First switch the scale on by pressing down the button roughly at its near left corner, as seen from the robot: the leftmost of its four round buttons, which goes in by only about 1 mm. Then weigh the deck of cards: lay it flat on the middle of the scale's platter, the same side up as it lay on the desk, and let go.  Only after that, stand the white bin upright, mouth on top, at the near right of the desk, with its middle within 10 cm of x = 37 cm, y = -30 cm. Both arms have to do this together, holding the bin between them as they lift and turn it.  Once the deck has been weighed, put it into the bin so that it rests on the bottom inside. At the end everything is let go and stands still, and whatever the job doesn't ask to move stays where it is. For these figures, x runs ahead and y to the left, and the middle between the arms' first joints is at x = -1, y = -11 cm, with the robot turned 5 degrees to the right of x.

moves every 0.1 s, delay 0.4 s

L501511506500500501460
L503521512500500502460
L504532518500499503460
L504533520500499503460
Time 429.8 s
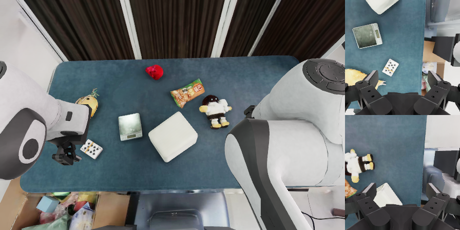C565 R550640298500600504501504400085e549560176 L427642298500600500500500400085e425559181

L503525516500500502460
L503525515500500502460
L503527517500499503460
L503531518500499504467
L503532519500499503478
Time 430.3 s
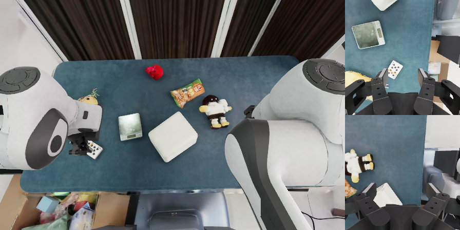C565 R550640298500600504501504400085e549560176 L429656305496600500500500400042e426555192

L503529519501499503487
L503528517
L504530517500500503500
L503530519500499503500
L502529519500499503500
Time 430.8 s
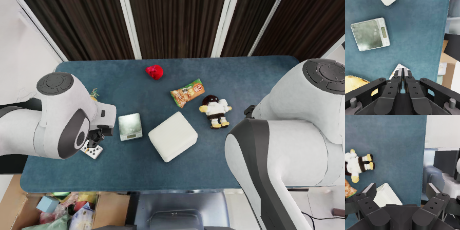C565 R550640298500600504501504400085e549560176 L430670313491600500502500400001e427552209

L503531517500500503499
L502531516500500503499
L503530515500499503499
L502527512
L501521508
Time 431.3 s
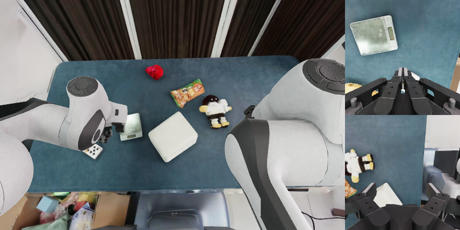C565 R550640298500600504501504400085e549560176 L432685322487599499502500400002e428552228

L501517505
L500514505500500501499
L499510505
L500509503
L500508501
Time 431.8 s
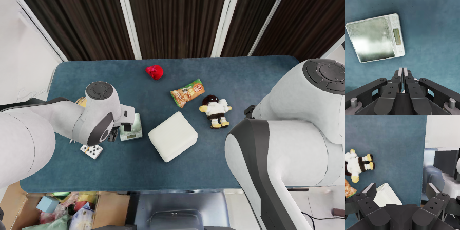C565 R550640298500600504501504400085e549560176 L433699326484599499503500400002e427556243

L500509500
L500508501
L500508502501500501499
L500507502
L500505501
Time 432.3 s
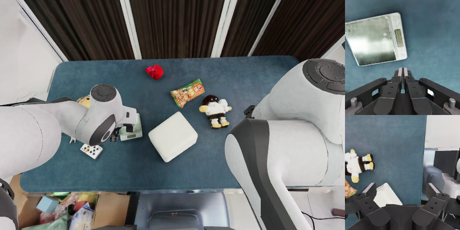C565 R550640298500600504501504400085e549560176 L433703327484599499503499400002e427558248

hold
hold
hold
hold
L501509500
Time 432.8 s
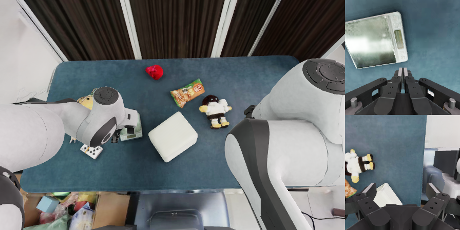C565 R550640298500600504501504400085e549560176 L433705327483599500503500400002e427559251

L501516500
L501519500
L500514501
L500506501
L501505500
L501507500
L500508500
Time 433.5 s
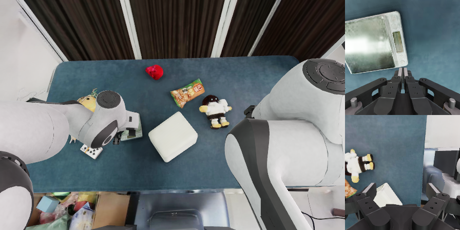C565 R550640298500600504501504400085e549560176 L433711327483599500503500400002e427562255

L500506501
L500503501
L500503501
L500504500
L500504500
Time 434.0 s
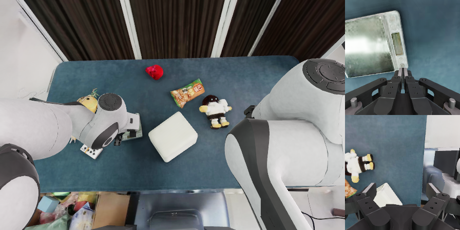C565 R550640298500600504501504400085e549560176 L434714327483599500503500400002e427563257

L500502501
L500502501
L500502501
L500502501
L500502501
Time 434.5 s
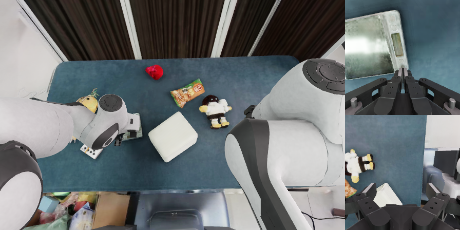C565 R550640298500600504501504400085e549560176 L433715327483598500503500400002e427563258

L500502501
L500502500
L500502500
L500502500
L500502500
L500502500
L500502500
L500502500
L500502500
L500502500
L498489499499502499540
L496475498499504499540
L485466493499509497540
L476467488499513496540
L468483484498514494540
L467492486498515495540
L482497491499509497538
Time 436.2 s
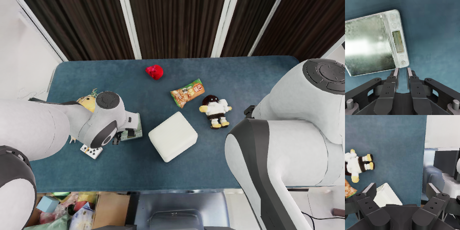C565 R550640298500600504501504400085e549560176 L431707328484599501495500400023e425561254

L482497491500509497529
L477497489499513496520
L476498489499509496510
L479499491499508497500
L488500494499509497500
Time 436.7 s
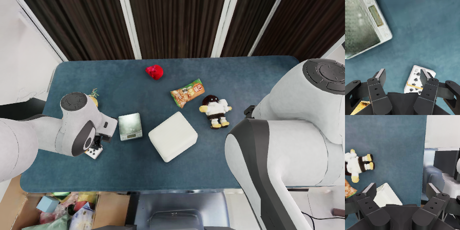C565 R550640298500600504501504400085e549560176 L418703322491600501473499404070e422556244

L484500492499508497500
L483500493500506498500
L491502495500505498500
L496504496500504498500
L494505496500503498500
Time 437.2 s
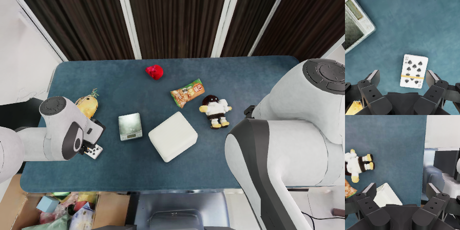C565 R550640298500600504501504400085e549560176 L406703318497600500457499410080e420556242

L495505497500503499500
L496504497500503499500
L496504498500503499500
L494504498
L496503498500502499500
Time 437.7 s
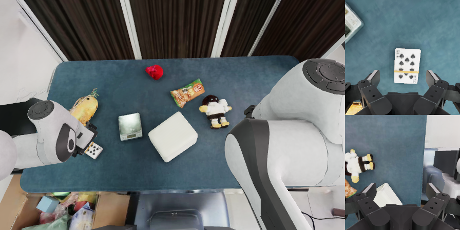C565 R550640298500600504501504400085e549560176 L403706316499600500451500413080e418556243

hold
hold
hold
hold
hold
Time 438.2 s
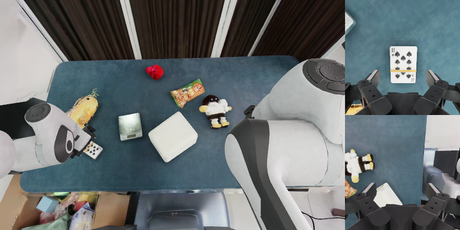C565 R550640298500600504501504400085e549560176 L401707315500600500448500415080e417557244

hold
hold
hold
L501510499
L501518499
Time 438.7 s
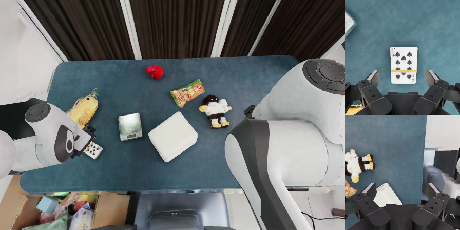C565 R550640298500600504501504400085e549560176 L401707316500600500448500415080e416557245

L500521500
L499516502
L499510502
L500510501
L500511501
L499509502
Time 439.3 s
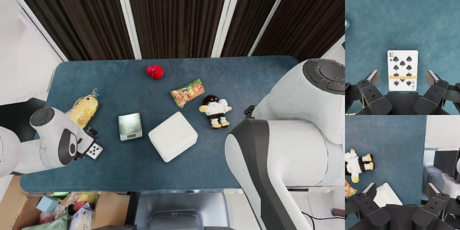C565 R550640298500600504501504400085e549560176 L401714315501600500448500415080e414560250

L500508502
L500508501
L500508501
L499505501
L499502501
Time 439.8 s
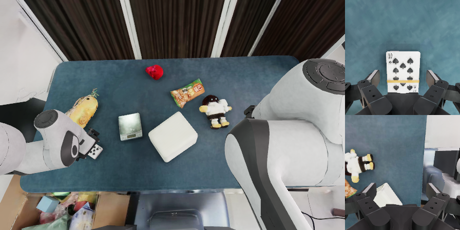C565 R550640298500600504501504400085e549560176 L402717315501600500448500415080e413562253

hold
hold
hold
hold
L500501501500500500460
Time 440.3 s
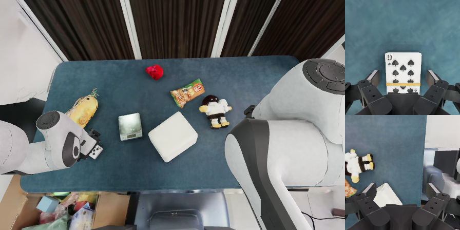C565 R550640298500600504501504400085e549560176 L402719315500600500448500415080e413563255

L500500500500500500460
L500499500500500500460
L500499500500500500460
L500499500500500500460
L500499499499500500460
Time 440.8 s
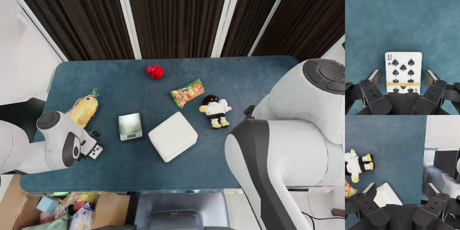C565 R550640298500600504501504400085e549560176 L402719315500600500448500415062e413563255

L500490500499499500460
L501481501500499500460
L508469506500498500490
L515466507500497500490
L523474514500496500490
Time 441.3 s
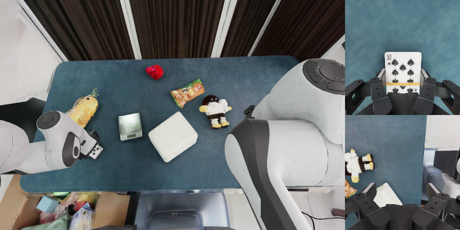C565 R550640298500600504501504400085e549560176 L401719315500600500448500414054e414562253

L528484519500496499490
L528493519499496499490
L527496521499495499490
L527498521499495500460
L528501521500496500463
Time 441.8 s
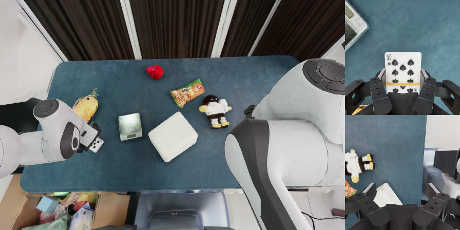C565 R550640298500600504501504400085e549560176 L409705321500600501453500412054e419557246

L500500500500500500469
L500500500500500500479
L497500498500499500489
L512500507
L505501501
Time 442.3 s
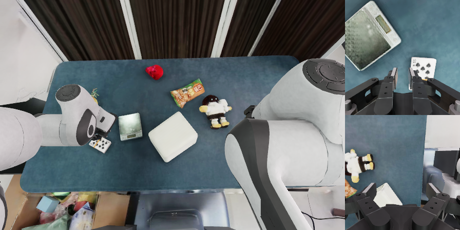C565 R550640298500600504501504400085e549560176 L422704330500600500458500409011e421559249

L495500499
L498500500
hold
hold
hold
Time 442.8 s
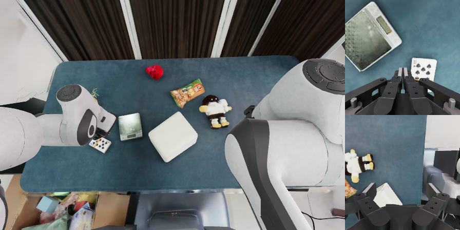C565 R550640298500600504501504400085e549560176 L421704330500600500459500409002e421559249

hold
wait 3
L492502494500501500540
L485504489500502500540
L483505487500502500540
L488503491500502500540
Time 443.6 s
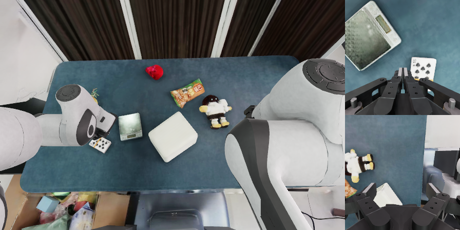C565 R550640298500600504501504400085e549560176 L421704330500600500459500409002e421558249

L493503494500502500540
L493502495500501500540
L492502494500501500538
L494502495500501500529
L495502496501501500520
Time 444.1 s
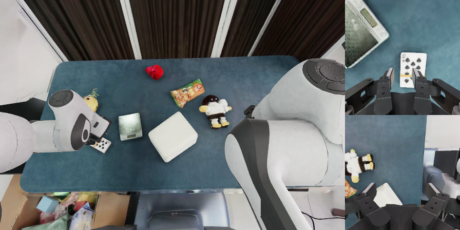C565 R550640298500600504501504400085e549560176 L415706325500600499456499410042e420558248

L494502496501501500510
L494502496
L497500498
hold
hold
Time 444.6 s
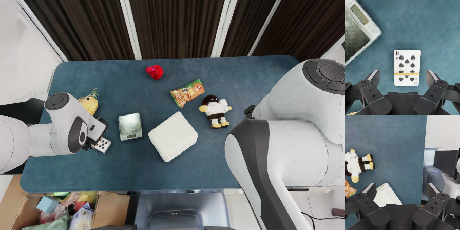C565 R550640298500600504501504400085e549560176 L412707323500600499454499411080e419558248

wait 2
L500510499
L499518499
L498521500
L497516502
L498510502
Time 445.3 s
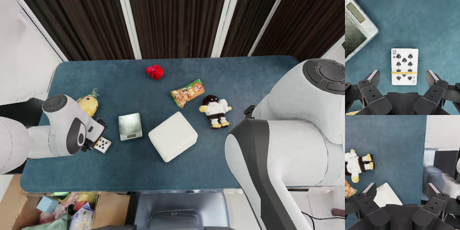C565 R550640298500600504501504400085e549560176 L411708322500600499454500411080e418559249

L499509500
L499510500
L498509501
L498508501
L499509501
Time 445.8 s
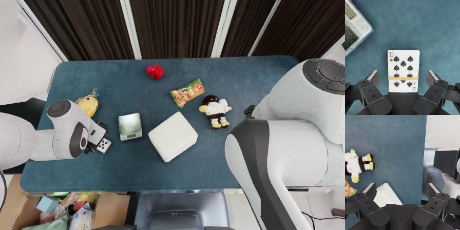C565 R550640298500600504501504400085e549560176 L411716321500600499454500411080e416562255

L500507501500501500500
L499504502
L499501502
hold
hold
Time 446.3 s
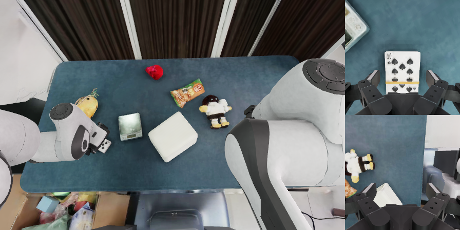C565 R550640298500600504501504400085e549560176 L410719321500600499454500411080e416564258

hold
L499501500500500500460
L499500500500500500460
L500500500500500500460
L501499500500500500460
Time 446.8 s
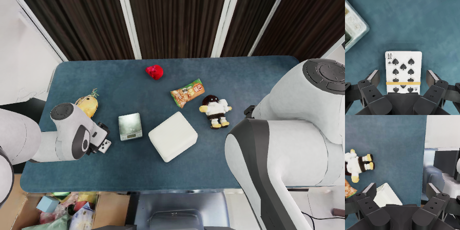C565 R550640298500600504501504400085e549560176 L410719322500600500453500412080e415564258

L501499500500500500460
L500499500500500500460
L501490500500499500460
L501481500500499500460
L508469505500498500490
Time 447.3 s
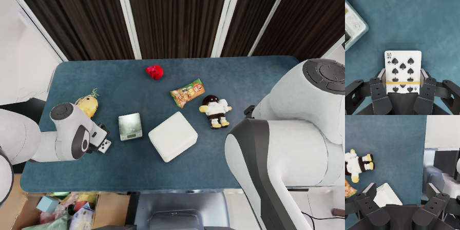C565 R550640298500600504501504400085e549560176 L410719322500600500453500412054e416563257

L514465508500497500490
L524475515500496499490
L528485518500496499490
L527493519500496500490
L527496519500496500490
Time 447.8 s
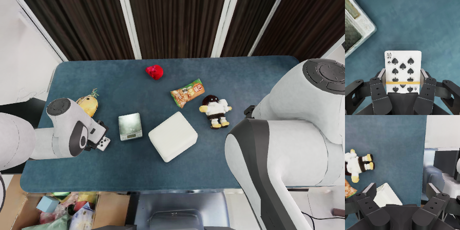C565 R550640298500600504501504400085e549560176 L414708325500600500456500410054e418560252

L528498520499496500490
L529501521499496500490
L528504522500495500490
L526505520500495500490
L523507516500496500490
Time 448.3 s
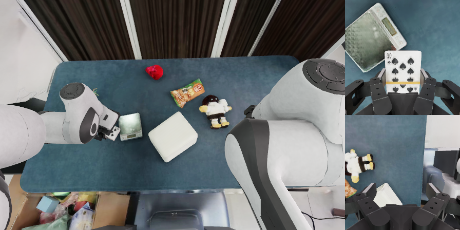C565 R550640298500600504501504400085e549560176 L426704333500600500462500407054e422560252

L514504511
L509506508
L506509505500498500490
L508512506
L508510506
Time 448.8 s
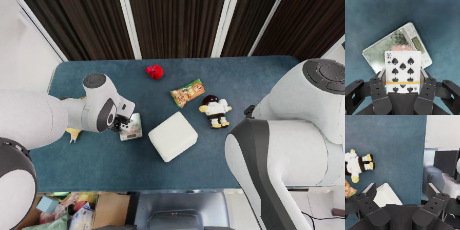C565 R550640298500600504501504400085e549560176 L439707343501600500469500405054e425564260

L504506505
L502503503500499501490
L501504502
L501505501
L500507501
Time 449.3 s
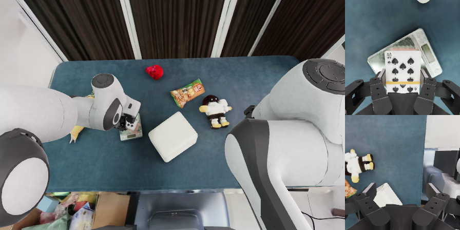C565 R550640298500600504501504400085e549560176 L442711345501600500470500405054e426567264

L500508501
L501505501
L501502501
hold
hold
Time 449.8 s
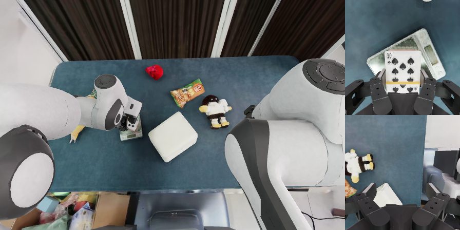C565 R550640298500600504501504400085e549560176 L442714345500600499471500404054e426569266

hold
R496504500498503502483 L500499501500499500518
R492508501497506504483 L500499501500499500518
R486513503494509507486 L500499501500500500518
R483515504493511509495 L500499499500500500512
R481517504492513511500 L500488499499501499500
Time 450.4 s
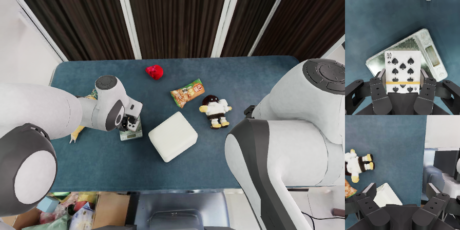C565 R550641298500600504499504400082e549559178 L443715345500600500471500404054e427569267

R480518504492514511500 L500477499499502499500
R481516504493513510500 L501464499498504498500
R482515505493511508500 L502462498497505498500
R487511503495509507500 L502470498497504498500
R487511503495509507500 L507472500496507497500
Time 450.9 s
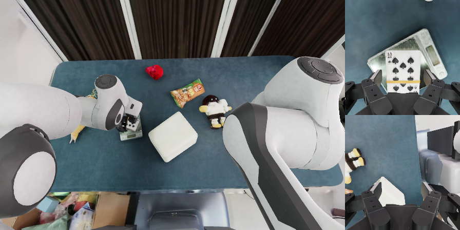C565 R541650299481598492477488404068e550555187 L443709346501600499469499405073e426567264

R486512503495510508500 L513471500495510496500
R486513503495509507500 L514470501494509496500
R484516504494511508500 L517477501493511496500
R481516504493513510500 L523487500492515495500
R479519504492514511500 L529493502491516494500
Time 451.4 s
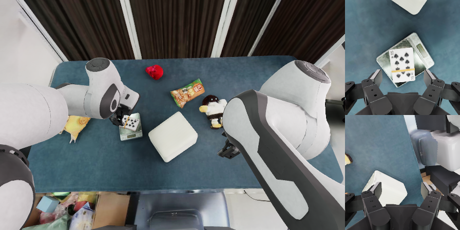C565 R534655300468594487464475410068e550553196 L446695345504600493458495409073e426563257

R480520505492514511500 L529493503492515494500
R480519505492514511500 L527493503491515494500
R480519505492514511500 L528493502491516494500
R480519505492514510500 L529493503491516494500
R479519505492514510500 L529493503492515494500
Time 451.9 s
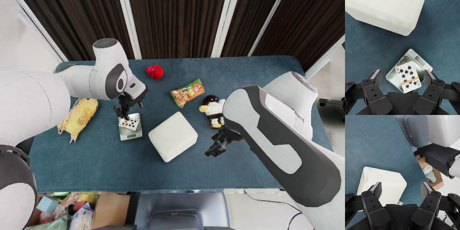C565 R525664301449585484450456425068e551552206 L457687345508597478436488424073e427564260

R481518504493513510500 L525494502492514495500
R484516504494512509500 L521496503493512496500
R488513503496509506500 L516497503495510497500
R492511503497506504500 L511500503496507498500
R494510502498505503500 L507502501497505499500
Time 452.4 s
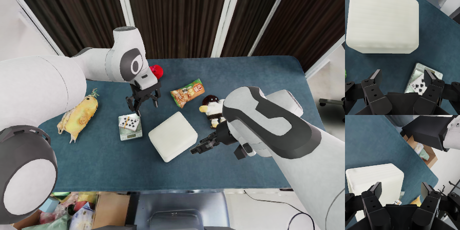C565 R514674303430570488444435449068e551551219 L473684346509591460415486449073e429572269

R497510502499504503500 L505503502498504499500
R497508501499503502500 L504503501499503499500
R497507501499503502500 L504502501499503499500
R496507502499503502500 L504502501498503499500
R497508501499503502500 L505503501498503499500
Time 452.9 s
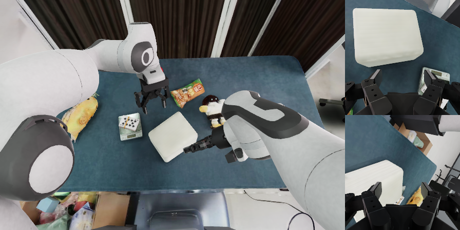C565 R510679304424565492444429457068e551552226 L477684346507589454410486459073e431577275

R498506501 L503502502
R499503501
hold
hold
hold
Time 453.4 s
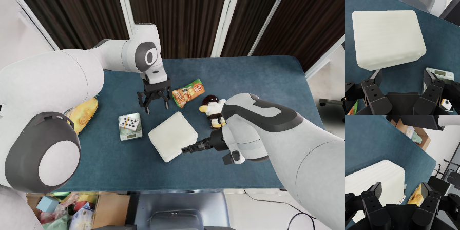C565 R509682304422562494444426462068e550553229 L479686347507587452408487464073e431580277

hold
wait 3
R501515500 L501512499500501499460
R501530500 L502525499500501499460
R501532499 L502527500500500500460
R499529502 L502526500500500500460
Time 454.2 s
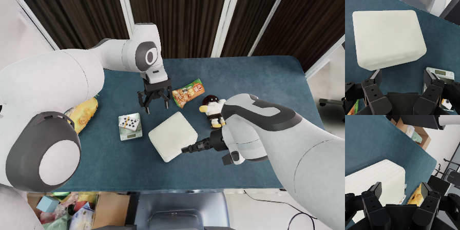C565 R509682304422562494444427461068e550553232 L479686347507587452408487464073e431581278

R498527504 L501523500501500500460
R498534502 L502528499501500500460
R496535504 L503530496500500500470
R495528509 L504525495500500500480
R493516511 L505514493501500501490
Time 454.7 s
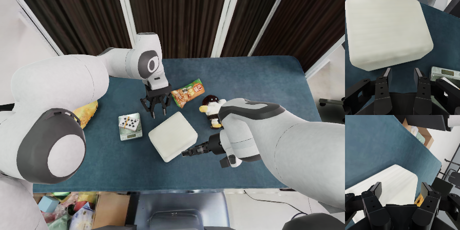C565 R509696304422562495444427461068e549558244 L480697346507587451407488465030e432585281

R493508509 L505507492
R493499509 L506501491
R493498509 L506499491
R494497508 L505498492
R493494510 L507496490
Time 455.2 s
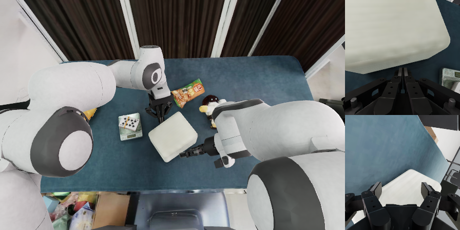C565 R507709307422562494444427461068e547564257 L482708343507587451407487464002e432588283

R494489510 L507491490
R496484510501500500500 L507487489498499499499
R500478510503498497500 L507483486497496499499
R503476510506495495500 L507481484497493499499
R506480512508493493500 L508485483497490499499
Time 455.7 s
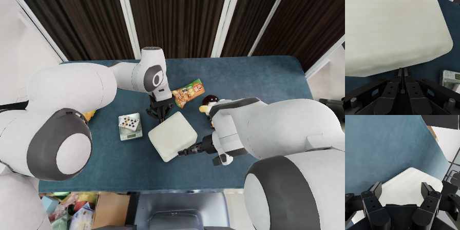C565 R506708308423563493444427461068e546564256 L482706343506588454408487464002e433585281

R508484512510491492500 L509489482497488498499
R510488512511490491500 L512493481498487498499
R510486511512489491500 L513492480498487498499
R510485511513489492500 L515490480498487499499
R511486510513489493500 L517491480498487498499
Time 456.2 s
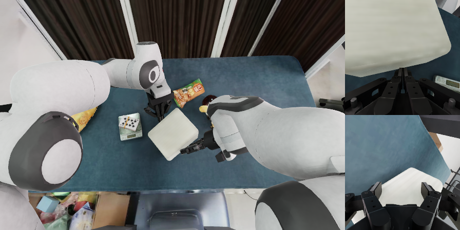C565 R511701310432573491442440444068e547559247 L482699340514588455415487449002e431579276

R510488510514489494500 L518493481499487498499
R509489509514488495500 L519493480499487498499
R508488509514488496500 L520493481499487498499
R509489508514488496500 L522493481498487498499
R508489508514488497500 L523495481499487498499
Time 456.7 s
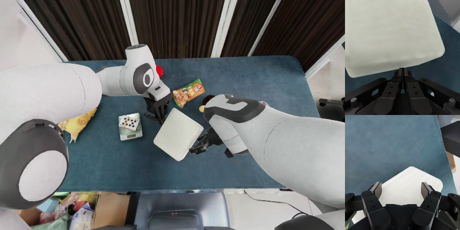C565 R520698313445583496448462423068e548556240 L485695336523588459427487433002e430573270

R507490507514488498500 L523495481499487498499
R506490507514487499500 L523495482500486498499
R505491507514487500500 L524494483499487498499
R504492506514487500500 L524495483500487498499
R503493505515487501500 L525496484500487498499
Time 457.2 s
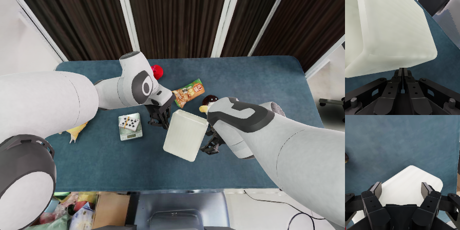C565 R529695316453588506465488407068e549554234 L490692329532588465445487418002e430567263

R502494504515487502500 L525497484500487499499
R502495504514486503500 L525496485500487499499
R501495505514486504500 L525496486500487498499
R499496504513486505500 L524496487501487498499
R497499504513486506500 L524497487501487498499
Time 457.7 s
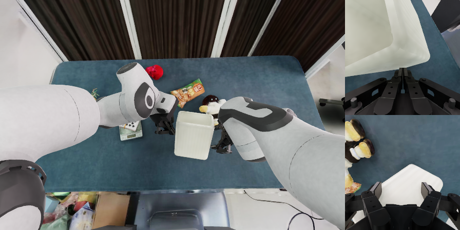C565 R538693319453586519488515402068e551554232 L496691323540588473466487407002e432562256

R497499504513485505500 L524497488501487499499
R496500504513485507500 L523498489501487498499
R495500503513485507500 L523498490501487498499
R493502503513485508500 L523499491501487498499
R492504502512485507500 L522500491501488499499
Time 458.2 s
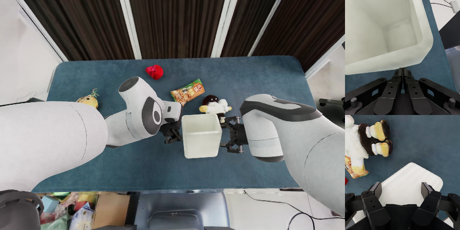C565 R545693323444578529512542410068e553555236 L504691316545588484490487401002e435559249

R490505501509487507500 L519502494501489499499
R489506500507489507500 L518503496501491498499
R488505499505492506500 L515502499501494498499
R487504497504494506500 L514501500501495498499
R487503497502496504500 L510500502500497498499
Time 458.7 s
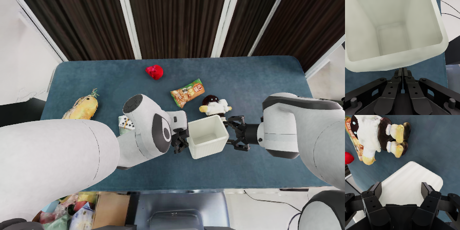C565 R548695325433568531526560424068e556557243 L509694311547588493509487401002e437558246

R488504496500497504500 L508502502499499498499
R489504497499497503500 L507502503
R490503497499498503500 L506501503
R491501497499498502500 L504500502
R493501496 L503501501
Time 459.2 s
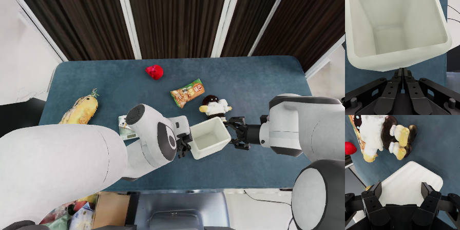C565 R549698326429563530529566430068e558560250 L511697309549587495515486402002e439559247

R494502497 L501501501
R496502498 L499501500
R501499500 L494499499
R506497502 L491497498
R506497502 L491497497
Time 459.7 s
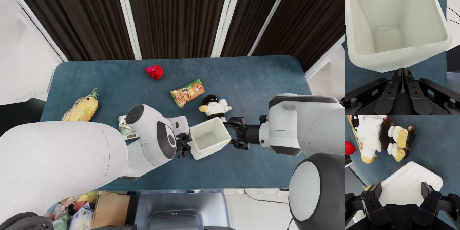C565 R549699327428563530529566430068e558561251 L511697309549587494514485402002e438559248

R509490502 L490490496
R510484503 L488484496
R509485503 L489486496
R503492500 L494495497
R497501497 L500503500
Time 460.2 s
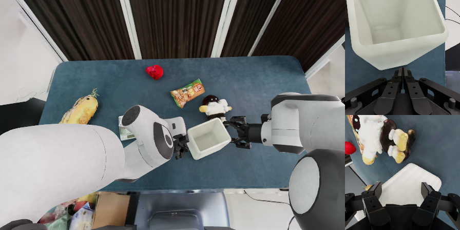C565 R551698327427562528529566430068e559562252 L508696308550587495514486402002e438558246

R498500499 L500502502
L499500502
hold
hold
hold
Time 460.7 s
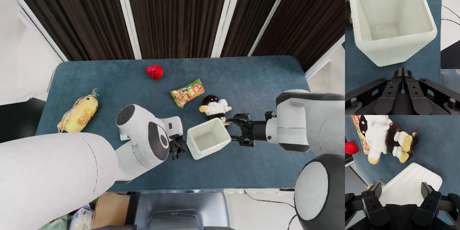C565 R553695328427562528529566430068e560561250 L506693307550587495515485402002e437556241

hold
hold
hold
hold
R503497501 L491491500500501499540
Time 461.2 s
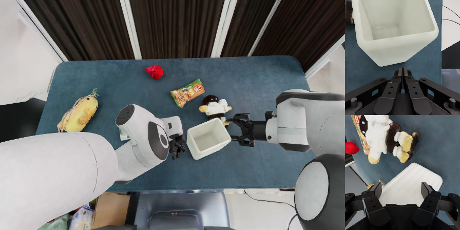C565 R553694328427562528529566430068e560561250 L505693307550587495515486402002e437556239

R506494502 L481482500500502498540
R509492502 L470483505500503497540
R509493502 L467491511501504497540
R507495501 L470499513501505497540
R508495501 L472501516501505497540
R509494501 L472502517501505497538
R511493501 L470505519500505497529
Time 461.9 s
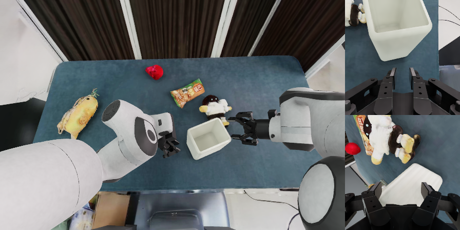C565 R556692329427562528529566430068e560560249 L495687309552585495511487401032e435554234

R506496501 L481504512499503497520
R507496500 L482503512500504497510
R509496499 L479504514502505498500
R514493500 L468506520501505497500
R508495500 L479504513500503497500
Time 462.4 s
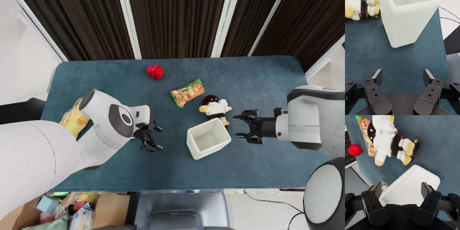C565 R560689330427562528529566430068e561560247 L481688317557582492503488401079e430555239

R507496500 L483504511500503497500
R509496499 L480503513501505498500
R515494499 L468505520501505497500
R510495499 L478504514499503497500
R508497499 L483504512500503498500
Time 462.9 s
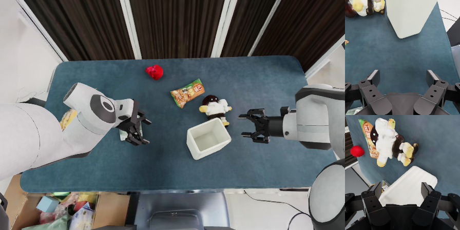C565 R564687329427562528529566430068e563560247 L471690323560580490496491400080e425557247

R509497500 L481504513501505498500
R515495500 L467506521501505497500
R510496499 L477505513500503497500
R508498499 L482504512500504498500
R508498500 L482503513501505498500
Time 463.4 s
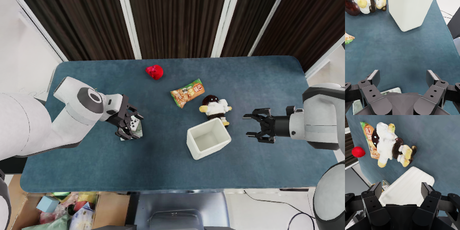C565 R570685329427562528529565430068e564559246 L459691331562578488489494401080e421560253

R513496500 L468505520500505497500
R509497499 L476505513500503497500
R507499499 L482505511500504498500
R506499500 L485506511501504498500
R508498500 L477508515500504497500
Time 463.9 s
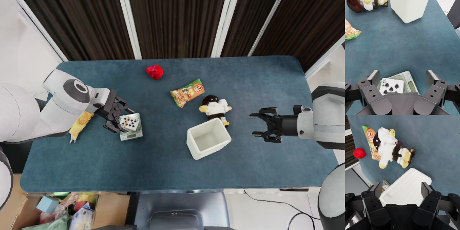C565 R576682328427562528529566430068e565560246 L444694340565574485481496402080e414566261

R508498500 L478508512500503497500
R504500500 L489504507
R503500501 L497505504500502500500
R504499500 L497510501
R505499500 L495512503500502499500
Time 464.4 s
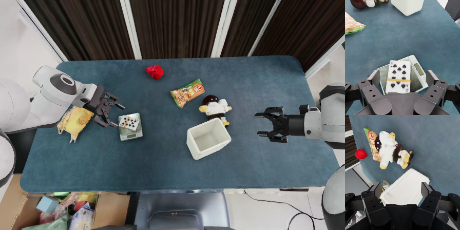C565 R579681328427562528529566430068e566560245 L436697345567572482476499403080e409571267

R504499500 L495510503
R503500500 L496507503
R503500501 L497506502500501499500
R503500500 L496508502
R503500500 L496508502499501499500
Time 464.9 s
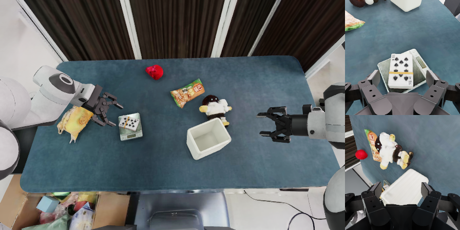C565 R580680328427562528529566430068e566560245 L434700347568571481474500404080e406575270

L497504501
hold
hold
hold
hold
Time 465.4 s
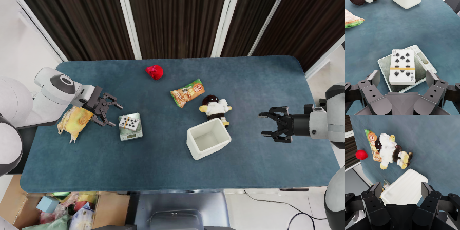C565 R581680328427562528529566430068e567560245 L433703348568570480472500404080e405578272

hold
hold
L504509499
L506516498
L507519499
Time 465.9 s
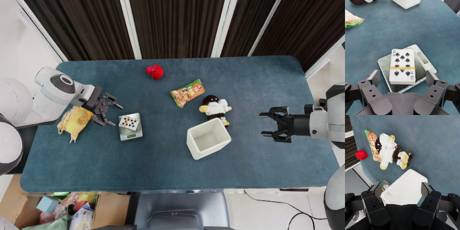C565 R582680328427562528529566430068e567560246 L433703348568571480472500404080e405579273

L505514500
L504508501
L503508500
L504509500
L504509500
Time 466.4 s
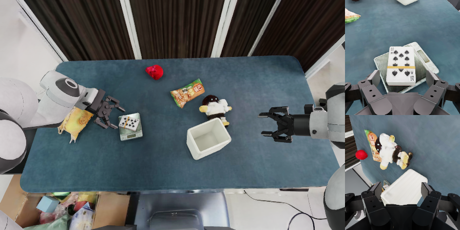C565 R582680328427562528529566430068e567560246 L435709347568570479472499404080e405581275

L504507501
L503508500
L502506500
L501503501
hold
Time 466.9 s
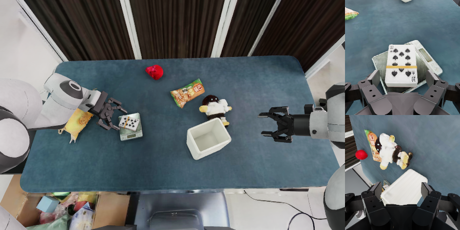C565 R582680328427562528529566430068e567560246 L437713346568570479472499404080e405582276

hold
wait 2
L501500500501500500460
L500500500501500500460
L500500500500500500460
L500499500500500500460
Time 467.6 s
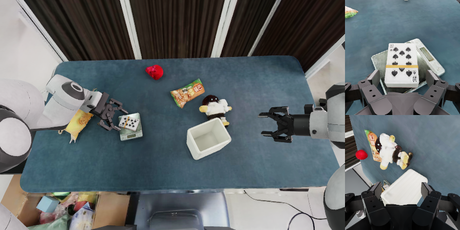C565 R582680328427562528529566430068e567560246 L437714347568570480472499404080e405583277

L500499500500500500460
L500499499500500500460
L500489500500500500460
L500479500500500500460
L500464499
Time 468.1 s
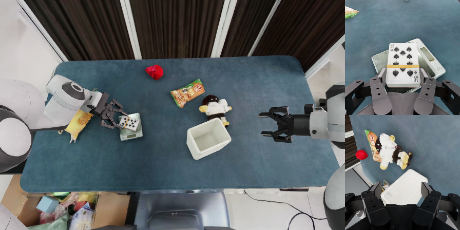C565 R582680328427562528529566430068e567560246 L437714347568571480472500404054e405582276

L499458498500501500490
L499450498
L499446499500501501490
L505445497501502502490
L510447495502504503490
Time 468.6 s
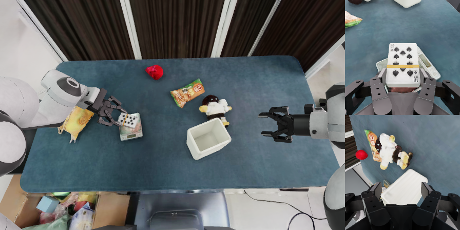C565 R582680328427562528529566430068e567560246 L437702347568571480472500404054e407576271

L525457491504507505490
L535464488506509507490
L540479487506509508490
L535490489506508507490
L530497491505508506490
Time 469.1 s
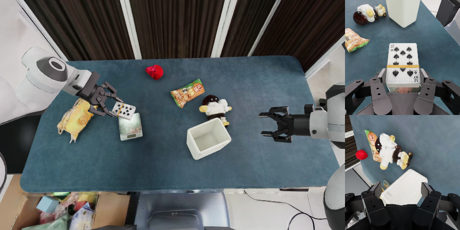C565 R582680328427562528529566430068e567560246 L441674346564574479466503406054e413564258

L517499495503505504490
L520495494503505504490
L523495492504507505490
L534495490506508507490
L524496494504504505490
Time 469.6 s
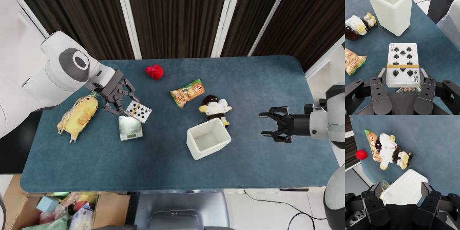C565 R582680328427562528529566430068e567560246 L460667340552583478451507413054e422558248

L518497494504504504490
L520497494504507504490
L535495490506509506490
L526495493504505505490
L518497495503504505490
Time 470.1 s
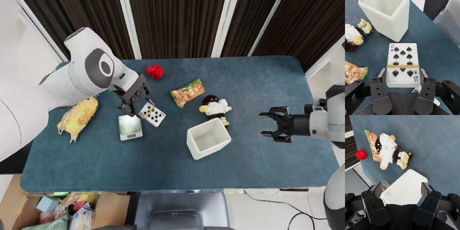C565 R582680328427562528529566430068e567560246 L471665337543588479442509419054e428556243

L520497495504506505490
L536494491506509506490
L525496493504505504490
L517496495503504504490
L519497496504507505490
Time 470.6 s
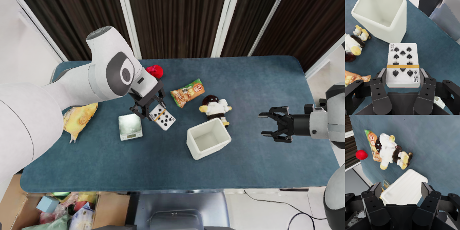C565 R582680328427562528529566430068e567560246 L484663333532593481431509428054e431555240

L537494491506509507490
L527496494504505504490
L518497498503504504490
L520497498504506505490
L537494491506509507490
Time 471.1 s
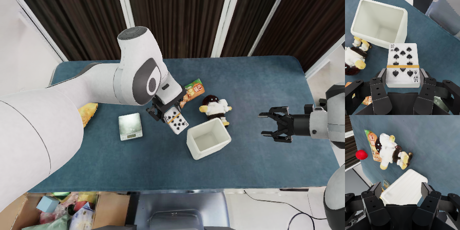C565 R582680328427562528529566430068e567560246 L502660327520597486421508439054e435555238

L527495492504505504490
L518498498503504504490
L517499500503506504490
L529497494504507505490
L525496493504505504490
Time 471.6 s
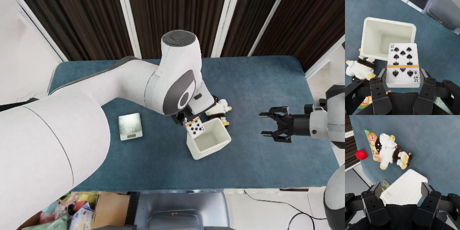C565 R582680328427562528529566430068e567560246 L513658324511599492415506448054e438556239

L509498500502502503490
L507502501501502502490
L510503499501503502490
L512503497502503502490
L509502499502502502490
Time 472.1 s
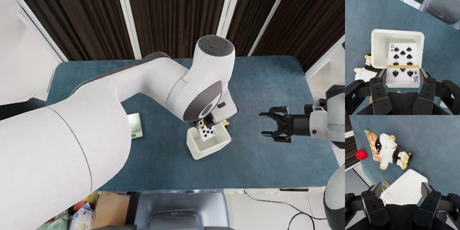C565 R582680328427562528529566430068e567560246 L522657322505600497410503456054e441557241

L506502501
L507503501501501501490
L508503500501502502490
L508502499502502502490
L505500500
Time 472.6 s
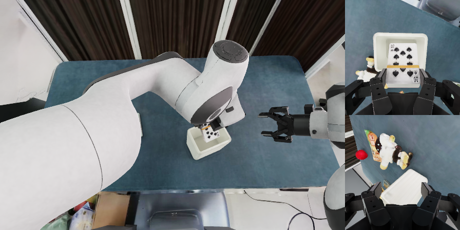C565 R582680328427562528529566430068e567560246 L527658321502600499408501460054e442558243

hold
L499500502
hold
hold
hold
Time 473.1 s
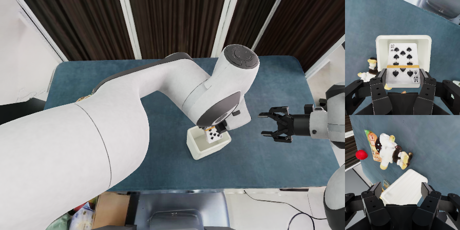C565 R582680328427562528529566430068e567560246 L529659320500600500408500462054e443559245

L500514500
L500527500500499500490
L501539500
L501538501
L500527501
L500527501
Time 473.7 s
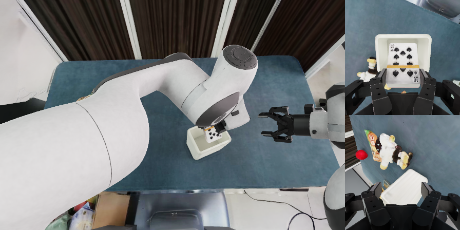C565 R582680328427562528529566430068e567560246 L529664320500600500408500462054e444560246

L500531501
L500531500
L500531501
L500528502
L500528500
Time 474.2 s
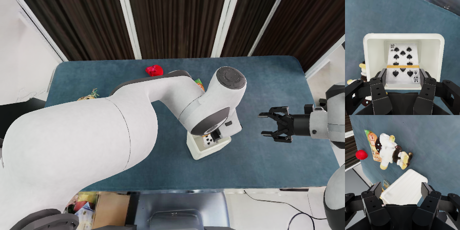C565 R582680328427562528529566430068e567560246 L529682320500600500408500461054e446564254

L501527500
L500519501
L500516501
L500514500
L500512501
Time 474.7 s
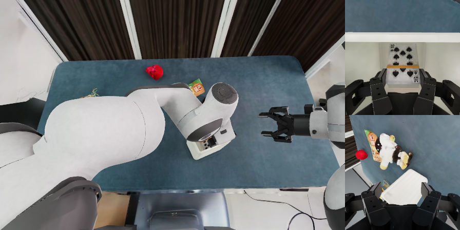C565 R582680328427562528529566430068e567560246 L529695320500600500408500461054e449569260

L500508501
L500507501
L500507500
L500508501
L500508501
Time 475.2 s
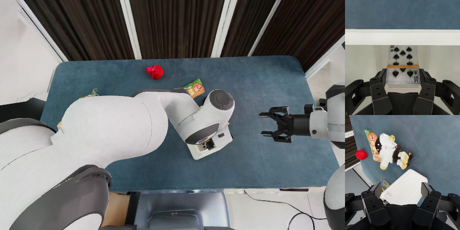C565 R582680328427562528529566430068e567560246 L529702320500600500408500461054e450572264

L500505501
L500502500
hold
hold
hold
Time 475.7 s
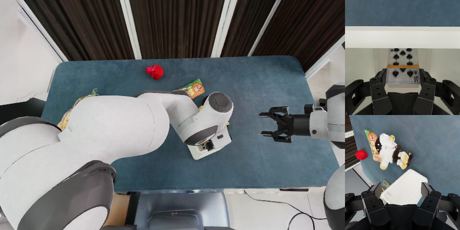C565 R582680328427562528529566430068e567560246 L529705320500600500408500461054e451573265

hold
L500500500500500500514
L500499500500500500512
L500499500500500500512
L500499500500500500506
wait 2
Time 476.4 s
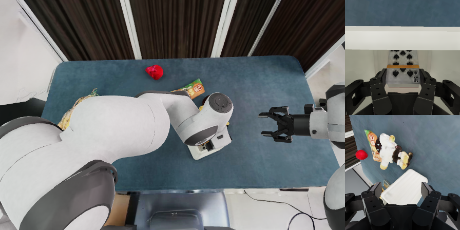C565 R582680328427562528529566430068e567560246 L529705320500600500408500461060e451574265

L500489500
L500479500
L499462499
L499454498
L498447498
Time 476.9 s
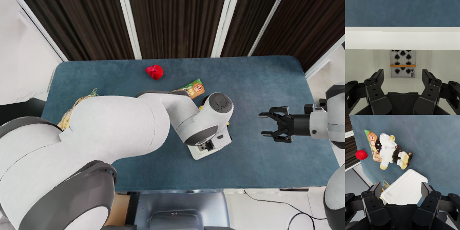C565 R582680328427562528529566430068e567560246 L529704320500600501408500461066e450572263

L499444499
L497445506
L494449512
L491461518
L492469518
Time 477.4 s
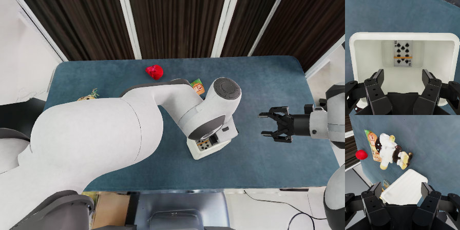C565 R582680328427562528529566430068e567560246 L529680321500600501408500461066e447565255

L496485509
L500496502
L501503498
hold
hold
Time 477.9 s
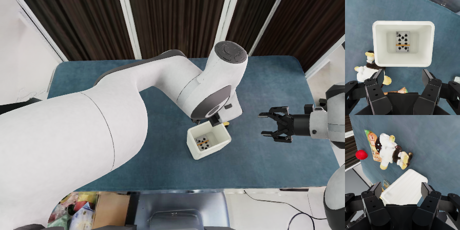C565 R582680328427562528529566430068e567560246 L526661328500600501408500461066e443561249

hold
hold
hold
hold
hold
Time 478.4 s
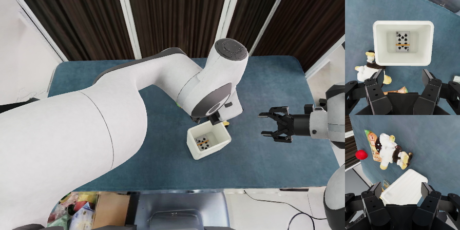C565 R582680328427562528529566430068e567560246 L526662327500600500408500461066e443561249

hold
hold
hold
hold
hold
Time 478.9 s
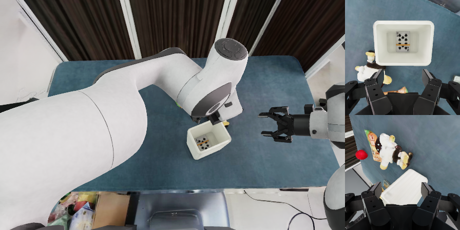C565 R582680328427562528529566430068e567560246 L526662328500600500408500461066e443561249

hold
hold
hold
hold
hold
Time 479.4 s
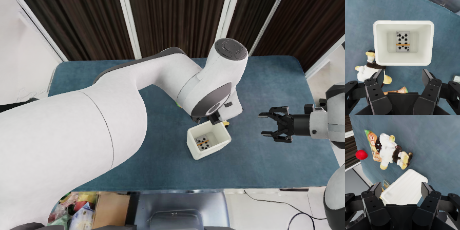C565 R582680328427562528529566430068e567560246 L526662328500600500408500461066e443561249

done
